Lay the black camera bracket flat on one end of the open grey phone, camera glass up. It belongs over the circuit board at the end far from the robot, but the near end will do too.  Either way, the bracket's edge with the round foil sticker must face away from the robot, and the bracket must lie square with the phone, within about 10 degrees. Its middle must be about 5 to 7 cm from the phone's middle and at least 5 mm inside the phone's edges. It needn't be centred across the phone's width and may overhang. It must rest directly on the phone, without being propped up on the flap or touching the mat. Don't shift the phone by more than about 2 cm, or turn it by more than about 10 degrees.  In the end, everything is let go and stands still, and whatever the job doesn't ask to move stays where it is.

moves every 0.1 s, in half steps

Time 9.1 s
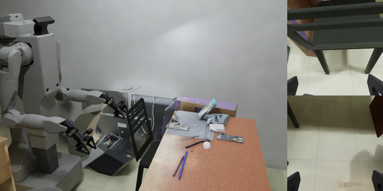C520 R417730626572562469470487405089e275697680 L464728757577561479466511407089e319697800 E500538

R498494501 L488478508502496512500 B500500502
R500486500 L474460515503492522500
R494474500 L470434517504490524500
R492464501 L460442518503490522500
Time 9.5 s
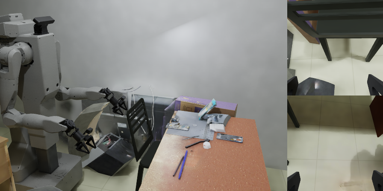C520 R416728626572563469470487405089e275696680 L460721761568572486470510405089e320696801 E500538

R494468500 L481450500499494517500
R499474498 L484466508503498516500e612430724
R495466497 L472448537510490528500e645406747
R489448499 L457426542512486540500e669382745
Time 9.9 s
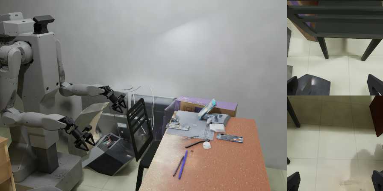C520 R415723628571563469471487405089e274694681 L459716760566574485472506404089e328691816 E500538

R485430501 L440408541508488550500e663354728
R491452499 L440422541513486551500e635352682
R489450499 L432416555509494552500e616334676
R493462498 L439438552512494547500e587350633
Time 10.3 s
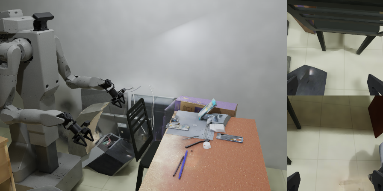C520 R413716628572562469470487405089e272689681 L456705761558581486474502403089e339679831 E500538

R497470497 L448462545513494540500e560374591
R501480496 L461482534514494529500e535400547
R499486496 L480488522513494519500e511426509
R492460501 L485464511499498515500
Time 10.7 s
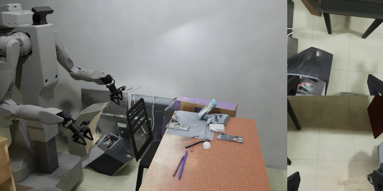C520 R412714628572562469470487405089e271679682 L450702766544590494477505403089e345663840 E500538

R494460502 L485462499494498513500
R498468501 L494470500500496506500
R501482497 L499482503508492506500
R494460500 L482464498496500514500
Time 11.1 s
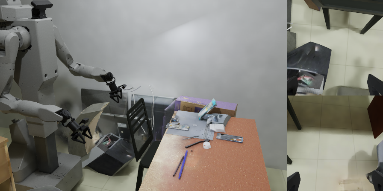C520 R411712628572563469471487405089e270669682 L449698766539592494478502402089e345654840 E500538

R496458499 L481462494494500513500
R501464497 L496468508502496506500e499438490
R503484497e508428497 L508482510509492503500e492450465
R501490497e510418499 L489496487508492510500e491444454
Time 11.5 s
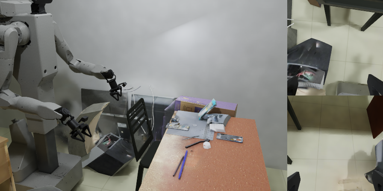C520 R410709629572563469470487405089e270661683 L449695768536593496480503402089e347645840 E500538

R496462501e502414499 L483464487495498516500e545382527
R497458497e502434499 L491452467492502513500e580374549
R501466496e504454499 L501456521507490515500e729220636
R503482495 L523462537513486506500e712254610
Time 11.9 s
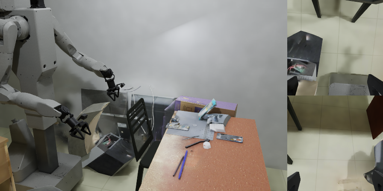C520 R409705629572562469471487405089e269653683 L445691760529595491477498403089e355631844 E500538

R497468499 L513448544515480518500e743214595
R494460500 L500448542515476533500e746200573
R496456501 L500442549515472539500e742192554
R495470497 L508432561517468543500e736186543
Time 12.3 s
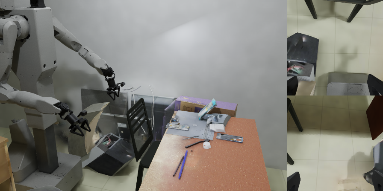C520 R409700630572562469471487405089e268652683 L444688752526596488473496404089e369620846 E500538

R494480496 L519424574519464544500e714192533
R496484495 L526426584521460544500e689208521
R498480494 L532432588522458545500e666226510
R501478496 L539446590523458543500e645254498
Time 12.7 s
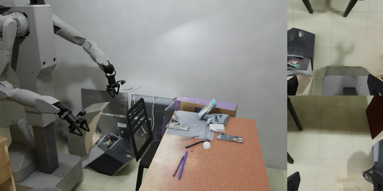C520 R407700629572563469471487405089e268646684 L443680748519598488473494404089e380605846 E500538

R503476497 L543464589522458541500e624286486
R504478499 L547480583521460537500e602330484
R506476498 L550490574520464533500e584364474
R505474496e510454499 L554494560515468527500e566394465
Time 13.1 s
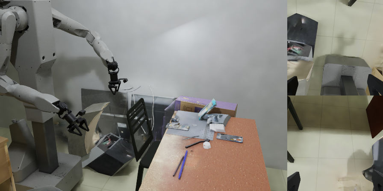C520 R406699630571563469471487405089e269638684 L444677753506600495483496402089e389587844 E500538

R505482496 L547498545513474519500e549428471
R505484496 L539492527508482510500e531454479
R505486496 L522484497503494501500
R505490496 L500492487
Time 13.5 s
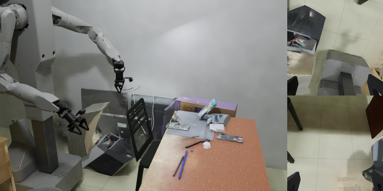C520 R406698630571563469471487405089e269635684 L452676759501600500493500400089e394579842 E500538

R505490496 L489504493
R507490496 L490502495
R506490498 L494498496
R505492496 L494498496
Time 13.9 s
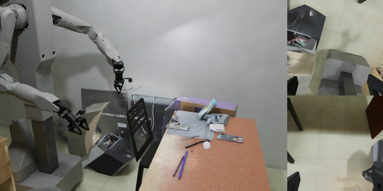C520 R407698630572563469470487405089e270635684 L451676759501600500492500400089e394579841 E500538

R503492497 L494498496
R504492499 L494498496
R504492499 L494498496
R503492497 L497498497
R504492499 L497498499
R503492497
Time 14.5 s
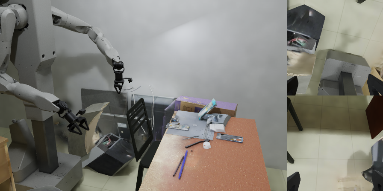C520 R407697630572563469470487405089e270635684 L451676759501600500492500400089e395580841 E500538

R503492497
R501494497
R499496498
R500496500
R500496500
hold
L498496501
L498496501
L500496500
L501496502
L500496500
L500496500
L500496500500500500500 B505500500
B510500500
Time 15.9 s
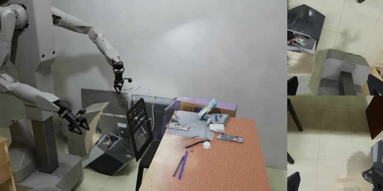C520 R407697629572562469470487405089e270635684 L450677758501600500492500400089e395580841 E500538

B515500500
L502496499 B518500500
L502496499 B519500500
L500496500 B520500500
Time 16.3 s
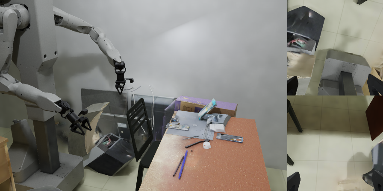C520 R411697628572562469470487405089e274635682 L454677757501600500492500400089e399580840 E500538

L500494500 B520500500
L500494500 B520500500
L503496501 B520500500
L503496501 B520500500
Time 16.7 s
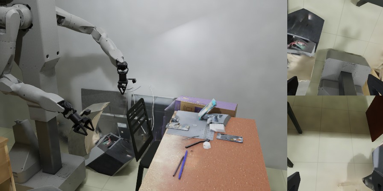C520 R416697626572562469470487405089e279635681 L459677755501600500492500400089e403580838 E500538

L503496501 B519500500
R500496500 L503494501 B519500500
L500494500 B519500500
L500496500 B520500500
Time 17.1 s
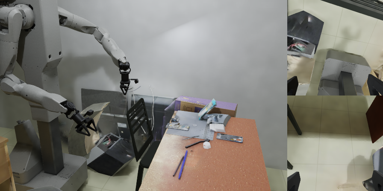C520 R420697625572562469470487405089e282635680 L463677754501600500492500400089e407580837 E500538

L503496501 B520500500
L503496501 B520500500
L500496500 B520500500
L500494500 B520500500
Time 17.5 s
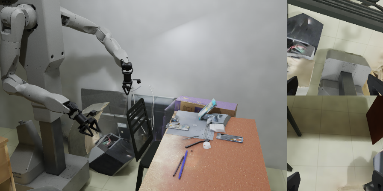C520 R425697623572562469470487405089e288635678 L468677752501600500492500400089e412580835 E500538

L500494500 B520500500
L503496501 B520500500
L503496501 B520500500
L501496502 B519500500
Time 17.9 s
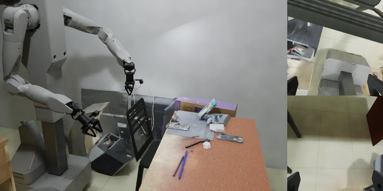C520 R430697622572562469470487405089e292635676 L472677751501600500492500400089e417580833 E500538

L500496500 B519500500
L500494500 B519500500
L500496500 B520500500
L503496501 B520500500
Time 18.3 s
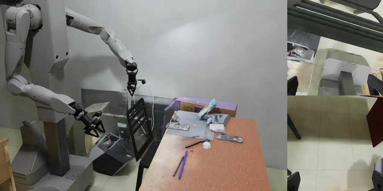C520 R434697620572562469470487405089e297635675 L477677749501600500492500400089e421580832 E500538

L503496501 B520500500
L500494500 B520500500
R500496500 L500496500 B520500500
L501496502 B520500500
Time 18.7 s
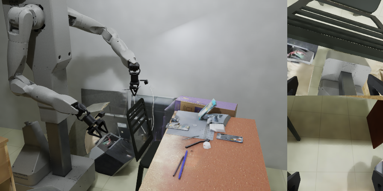C520 R439697619572562469470487405089e302635673 L482677748501600500492500400089e426580830 E500538

R500496500 L503496501 B520500500
L501496502 B519500500
L500494500 B519500500
L500496500 B519500500
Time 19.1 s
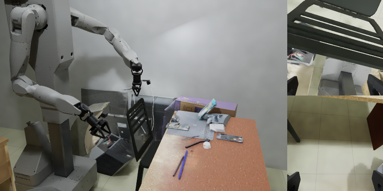C520 R443697617572562469470487405089e306635672 L486677746501600500492500400089e430580829 E500538

L503496501 B520500500
L503496501 B520500500
R500496500 L500494500 B520500500
L500496500 B520500500
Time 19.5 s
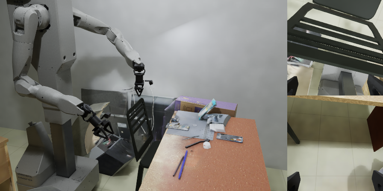C520 R448697616572562469470487405089e311635670 L491677744501600500492500400089e435580827 E500538

L500496500 B520500500
R502496499 L503496501 B520500500
L503496501 B520500500
L500496500 B519500500
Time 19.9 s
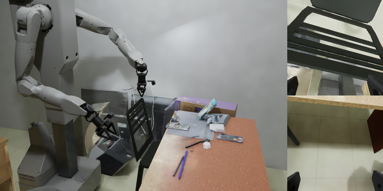C520 R453697614572562469470487405089e315635668 L495677743501600500492500400089e440580826 E500538

R500496500 L500496500 B519500500
R500496500 L500496500 B519500500
R500496500 L500496500 B520500500
R500496500 L500496500 B520500500
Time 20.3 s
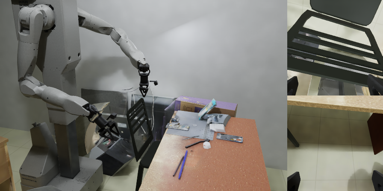C520 R457697612572562469470487405089e320635667 L500677741501600500492500400089e444580824 E500538

L501496502 B520500500
L500496500 B520500500
L500496500 B520500500
R499496498 L502496499 B520500500
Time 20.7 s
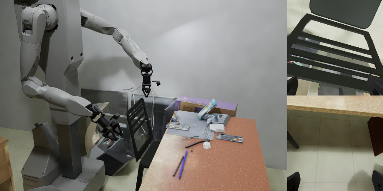C520 R462697611572562469470487405089e324635665 L505677740501600500492500400089e449580822 E500538

L501496502 B520500500
L500496500 B520500500
L500496500 B519500500
L500496500 B519500500
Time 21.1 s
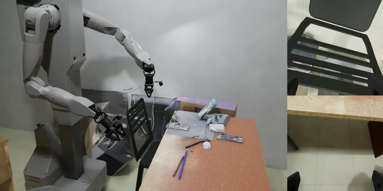C520 R466697609572562469470487405089e329635664 L509677738501600500492500400089e454580821 E500538

L500496500 B519500500
L500496500 B520500500
R501496502 L500496500 B520500500
L500496500 B520500500
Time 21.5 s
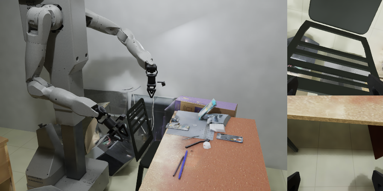C520 R471697608572562469470487405089e334635662 L514677737501600500492500400089e458580819 E500538

L500496500 B520500500
B520500500
B520500500
L501496502 B520500500
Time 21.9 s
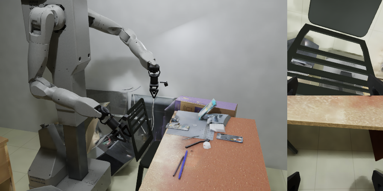C520 R476697606572562469470487405089e338635661 L518677735501600500492500400089e463580818 E500538

L500496500 B519500500
B519500500
B519500500
B520500500
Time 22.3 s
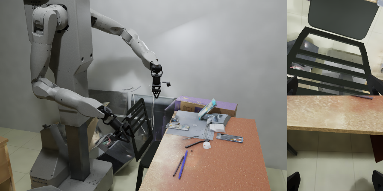C520 R480697605572562469470487405089e343635659 L523677734501600500492500400089e467580816 E500538

L502496499 B520500500
R499496498 L500496500 B520500500
B520500500
L500496500 B520500500
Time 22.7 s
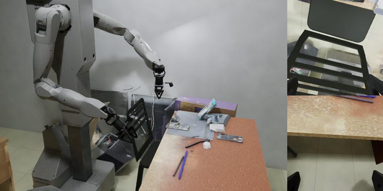C520 R485697603572562469470487405089e347635657 L528677732501600500492500400089e472580815 E500538

L500496500 B520500500
R500496500 B520500500
L500496500 B520500500
B519500500
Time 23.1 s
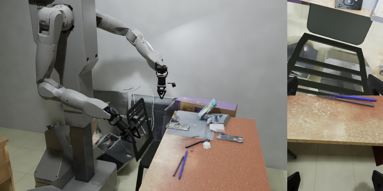C520 R489697601572562469470487405089e352635656 L532677730501600500492500400089e477580813 E500538

L502496499 B519500500
R503496501 L501496502 B519500500
B520500500
R500496500 B520500500
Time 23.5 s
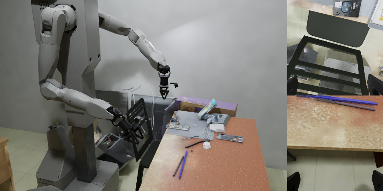C520 R494697600572562469470487405089e357635654 L537677729501600500492500400089e481580812 E500538

R500496500 B520500500
R500496500 B520500500
R500496500 B520500500
R500496500 B520500500
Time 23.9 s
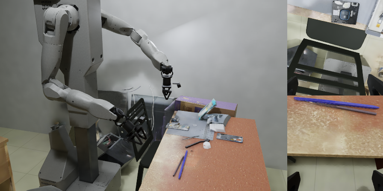C520 R499697598572562469470487405089e361635653 L541677727501600500492500400089e486580810 E500538

R500496500 B520500500
R500496500 B519500500
B519500500
B519500500
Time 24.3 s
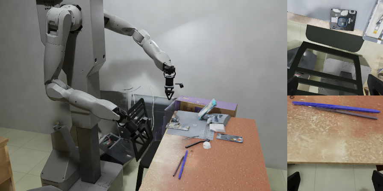C520 R503697597572562469470487405089e366635651 L546677726501600500492500400089e490580808 E500538

R500496500 B520500500
R500496500 B520500500
B520500500
R500496500 B520500500
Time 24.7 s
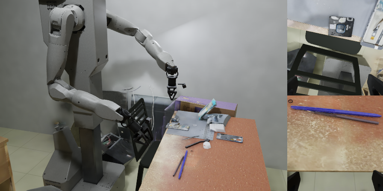C520 R508697595572562469470487405089e370635650 L551677724501600500492500400089e495580807 E500538

R499496498 B515500500
B510500500
B505500500
R502496499
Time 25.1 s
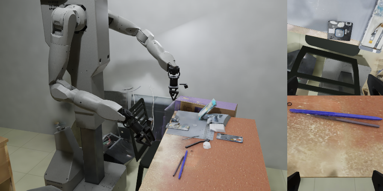C520 R510697594572562469470487405089e373635649 L553677723501600500492500400089e498580806 E500538

R503496501
hold
R500496500 L511524488
R500496500 L521550480500504500500
R500496500 L513542481
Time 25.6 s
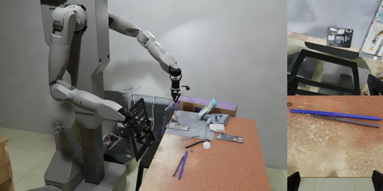C520 R510697594572562469471487405089e373635649 L557682722502600500492500400089e498582802 E500538

L498546482
L504556482499506503500
L511558494
L501564491503504501500
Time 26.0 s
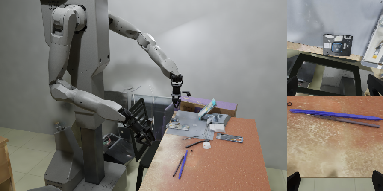C520 R510697594572562469471487405089e373635649 L558692720501600500489500401089e499587795 E500538

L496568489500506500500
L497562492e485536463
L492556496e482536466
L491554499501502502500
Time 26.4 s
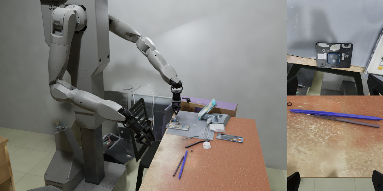C520 R510697594572562469471487405089e373635649 L559704719501600500487500401089e497593788 E500538

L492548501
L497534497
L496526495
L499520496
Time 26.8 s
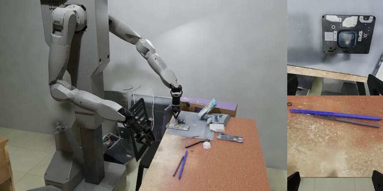C520 R510697594572562469471487405089e373635649 L558711719501600500486500401089e496596784 E500538

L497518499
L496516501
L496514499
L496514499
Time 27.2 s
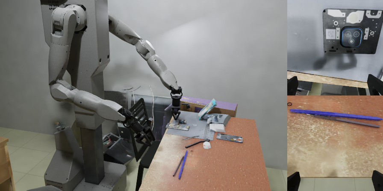C520 R510697594572562469471487405089e373635649 L558714719501600500486500401089e495598782 E500538

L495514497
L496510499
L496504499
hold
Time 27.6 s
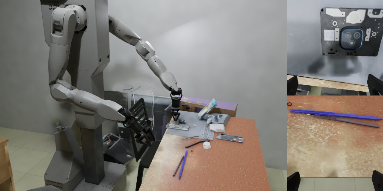C520 R510697594572562469471487405089e373635649 L558716719501600500486500401089e495598779 E500538

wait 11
L521496489499502503500
L539496478
L547492471
R500496500 L543484464
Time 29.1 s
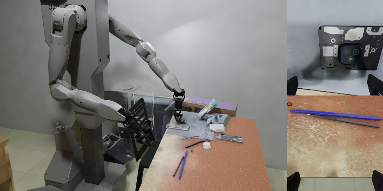C520 R510697594572562469471487405089e373635649 L563718717499600500485500401089e496599773 E500538

L527488474
L521492487
L520494489
L521494493
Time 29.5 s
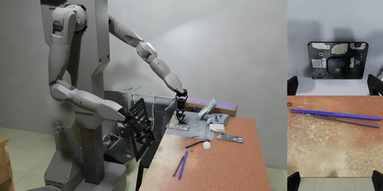C520 R510697594572562469471487405089e373635649 L567717714499600500485500401089e497599766 E500538

L520490491
R500496500 L518488484
L518490485
L518492490
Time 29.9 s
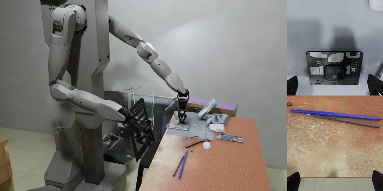C520 R510697594572562469471487405089e373635649 L570717712499600500485500401089e498599762 E500538

L513492494
L506492494
L503492497
L504492501
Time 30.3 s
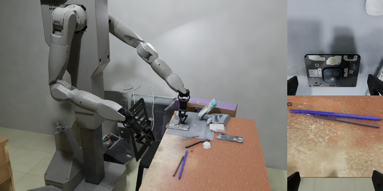C520 R510697594572562469471487405089e373635649 L570717711499600500485500401089e498599760 E500538

L504494501
R500496500 L504494501
L504492501
L502492499
L502492499
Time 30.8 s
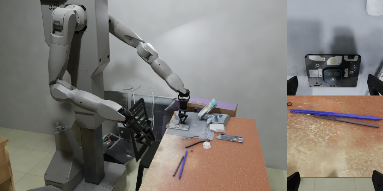C520 R510697594572562469471487405089e373635649 L570717711499600500485499401089e498599760 E500538

L504494499
R500496500 L504494499
L504492501
L504492501
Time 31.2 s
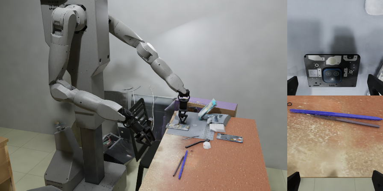C520 R510697594572562469471487405089e373635649 L570717711499600500485499401089e498599760 E500538

L504492499
L504500499
R501496497 L504506501
L502506499501500497500
L501504496
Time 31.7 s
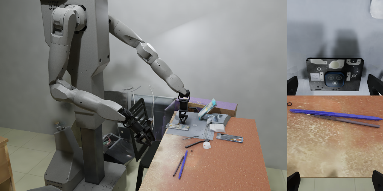C520 R510697594572562469471487405089e373635649 L571718712499600500485500401089e498599759 E500538

R500496500 L501504496
R500496500 L501506497
R501496502 L499506498
L500506500
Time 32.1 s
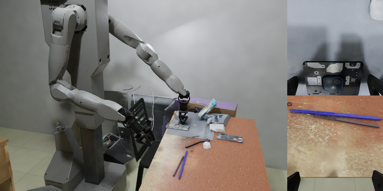C520 R510697594572562469471487405089e373635649 L571720711500600500485500401089e497600756 E500538

L499506498
R500496500 L499504498499500498495
L499504498499500498495
L501504502501500497490
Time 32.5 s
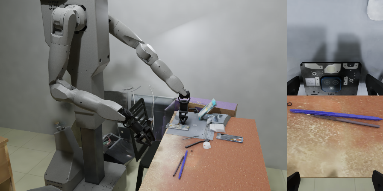C520 R510697594572562469471487405089e373635649 L571720711499600499484499401083e497600755 E500538

L501504502501498497490
R499496498 L499504503501498497490
L499504503499498498490
L497502503499498498490
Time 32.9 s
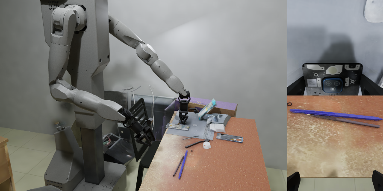C520 R510697594572562469471487405089e373635649 L572720710500600499484499401070e497600754 E500538

L496502506500500500490
L497502503500500500495
L495502504500500500495
L496502506502500499495
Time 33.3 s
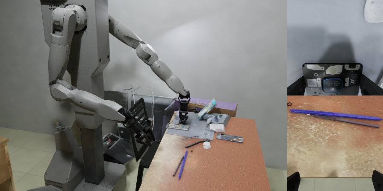C520 R510697594572562469471487405089e373635649 L572720710500600499484499401069e497600755 E500538

L496502508502500499505
L495502504
L495502504
L495502504
L495502504
L495502504
L497502503
L497502503
L496502501
L497502505
L496502506
L496502508
L497502505
L497502503
L497480503
L498458507
L499428498
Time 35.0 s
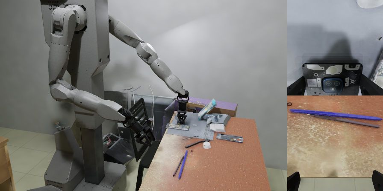C520 R510697594572562469471487405089e373635649 L568717710499600501483500401069e498599760 E500538

L514404497499502498500
L523414469497504497500
L522434440497506497500
L511458437
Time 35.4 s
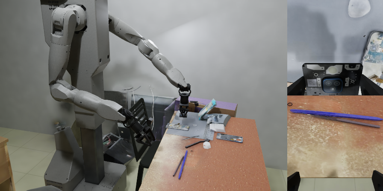C520 R511697595572562469471487405089e373635649 L572704707501600502482502402069e501595767 E500538

L499476427496506501500
L501486434
L507490445500504500500
L509486453
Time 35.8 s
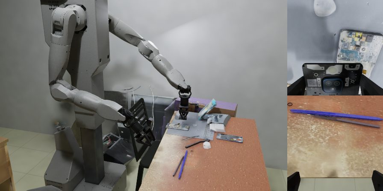C520 R511697595572562469471487405089e373635649 L570705696499600501479501402069e501595759 E500538

L511484465
L512486473
L511492477499502498500
L510494480
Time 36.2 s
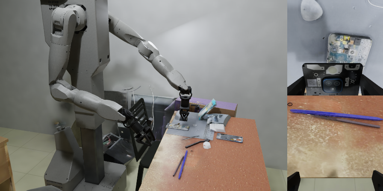C520 R511697595572562469471487405089e373635649 L570705692500600501478501402069e501596754 E500538

L508492480
L506490475498502501500
L509490478
L511490482
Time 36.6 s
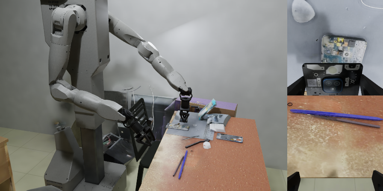C520 R511697595572562469471487405089e373635649 L570706689499600501478500403069e500596750 E500538

L509488484
L509486491
L509486495
L509486497
L509486497
L511486496
L511486496
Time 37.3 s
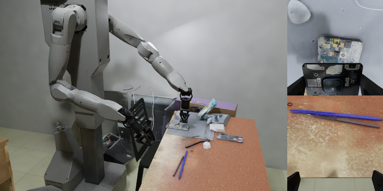C520 R511697595572562469471487405089e373635649 L570706688499600500478500403069e500596748 E500538

L509488497
L505490496
L505490496
L503490497
L503492497
L504492499
L503492497
L504492499
L504492499
L504492499
L504492499
L504492499
L503492497
L501494497
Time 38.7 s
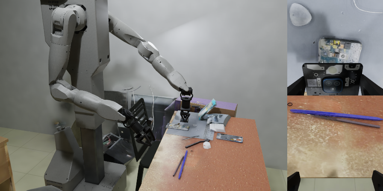C520 R511697595572562469471487405089e373635649 L571705688500600500477500403069e500595748 E500538

L502496499
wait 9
L507510489500506500500
L514522478500510500500
L511532477502510499500
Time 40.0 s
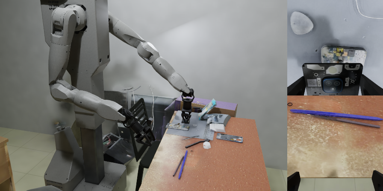C520 R511697595572562469471487405089e373635649 L574709688500600500474500403069e499596740 E500538

L499530473498508501500
L496528480500508500500
L499522490e484522463
L501526502e492526488
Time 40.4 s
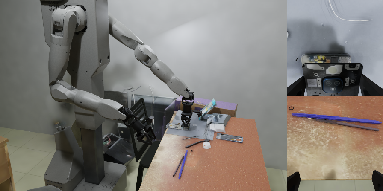C520 R512695595572562469471487405089e373636649 L573712683500600500468499405069e494598726 E500538

R497510499 L502528512
R496512499 L501524504e485524475
R497508499 L501520496e489524479
R497506499 L496520493
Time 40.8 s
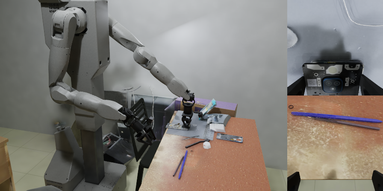C520 R511696595572562469471487405089e372639649 L575715685500600501469501405069e493600723 E500538

R497506499 L494520494
R497508499 L496518501
R497506499 L498516501
R497506499 L498510501
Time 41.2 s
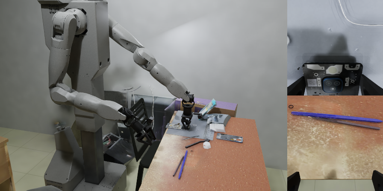C520 R511696595572562469471487405089e372640649 L574717684500600500469500405069e493602722 E500538

R497504499 L500508500
R497506497 L500504500
R497504497 L501504502
R497504497
R497504499 L501504502
R497504499
R497504499 L501504502
R497504499 L501504502
R497504499
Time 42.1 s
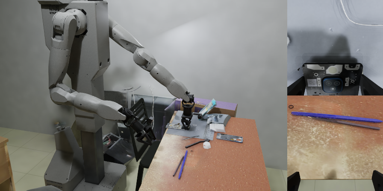C520 R511696595572562469471487405089e372641649 L574718685500600501469501405069e493603722 E500538

R497506497
R499504498
R499504498
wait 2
R499504498 L500504500500500500514
R500504500 L500504500500500500514
R500504500 L500504500500500500510
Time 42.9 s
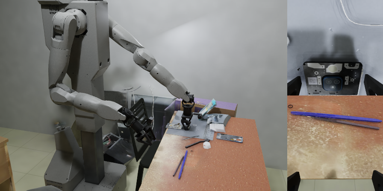C520 R511696595572562469470487405089e372641649 L574718685500600501469501405081e493603723 E500538

R500504500
R500504500
R500504500
L500504500
L500482500
L500462500
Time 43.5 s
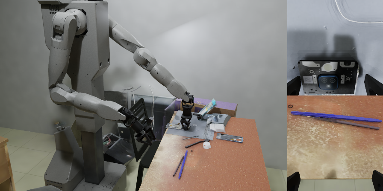C520 R511696595572562469470487405089e372641649 L572718682499600501468500405082e494602726 E500538

L497424505e569480673
R500504500 L510386524e565470683
R500504500 L506376525e555468669
R500504500 L498376518e544466650
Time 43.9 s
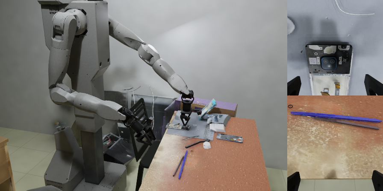C520 R511696595572562469470487405089e372641649 L571707684499600501469501405082e502599745 E500538

R500504500 L496406514e530476608
R500504500 L499440511e516484566
L506480511
L506504511
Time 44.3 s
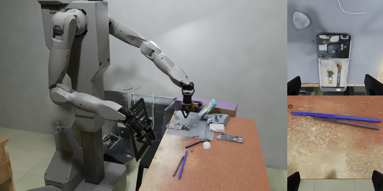C520 R511696595572562469470487405089e372641649 L572695685500600500470500405082e505596757 E500538

L494510502
L496508499
L500506500
hold
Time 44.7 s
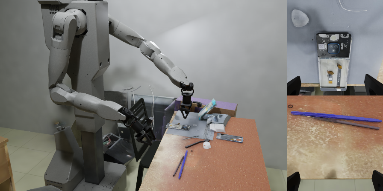C520 R511696595572562469470487405089e372641649 L571696685499600500469500405082e505596757 E500538

hold
hold
hold
hold
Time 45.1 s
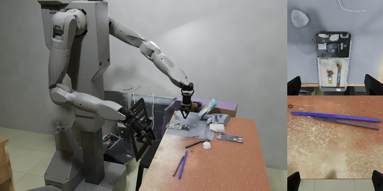C520 R511696595572562469470487405089e372641649 L571696685500600500469500405082e505596757 E500538

hold
hold
hold
hold
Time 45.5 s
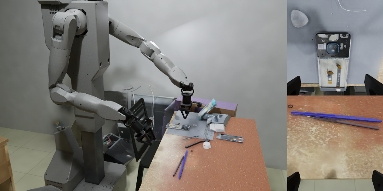C520 R511696595572562469470487405089e372641649 L571696685500600500469500405082e505596757 E500538

hold
hold
hold
hold
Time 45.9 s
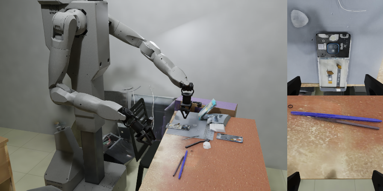C520 R511696595572562469470487405089e372641649 L571696685500600500469500405082e505596757 E500538

done
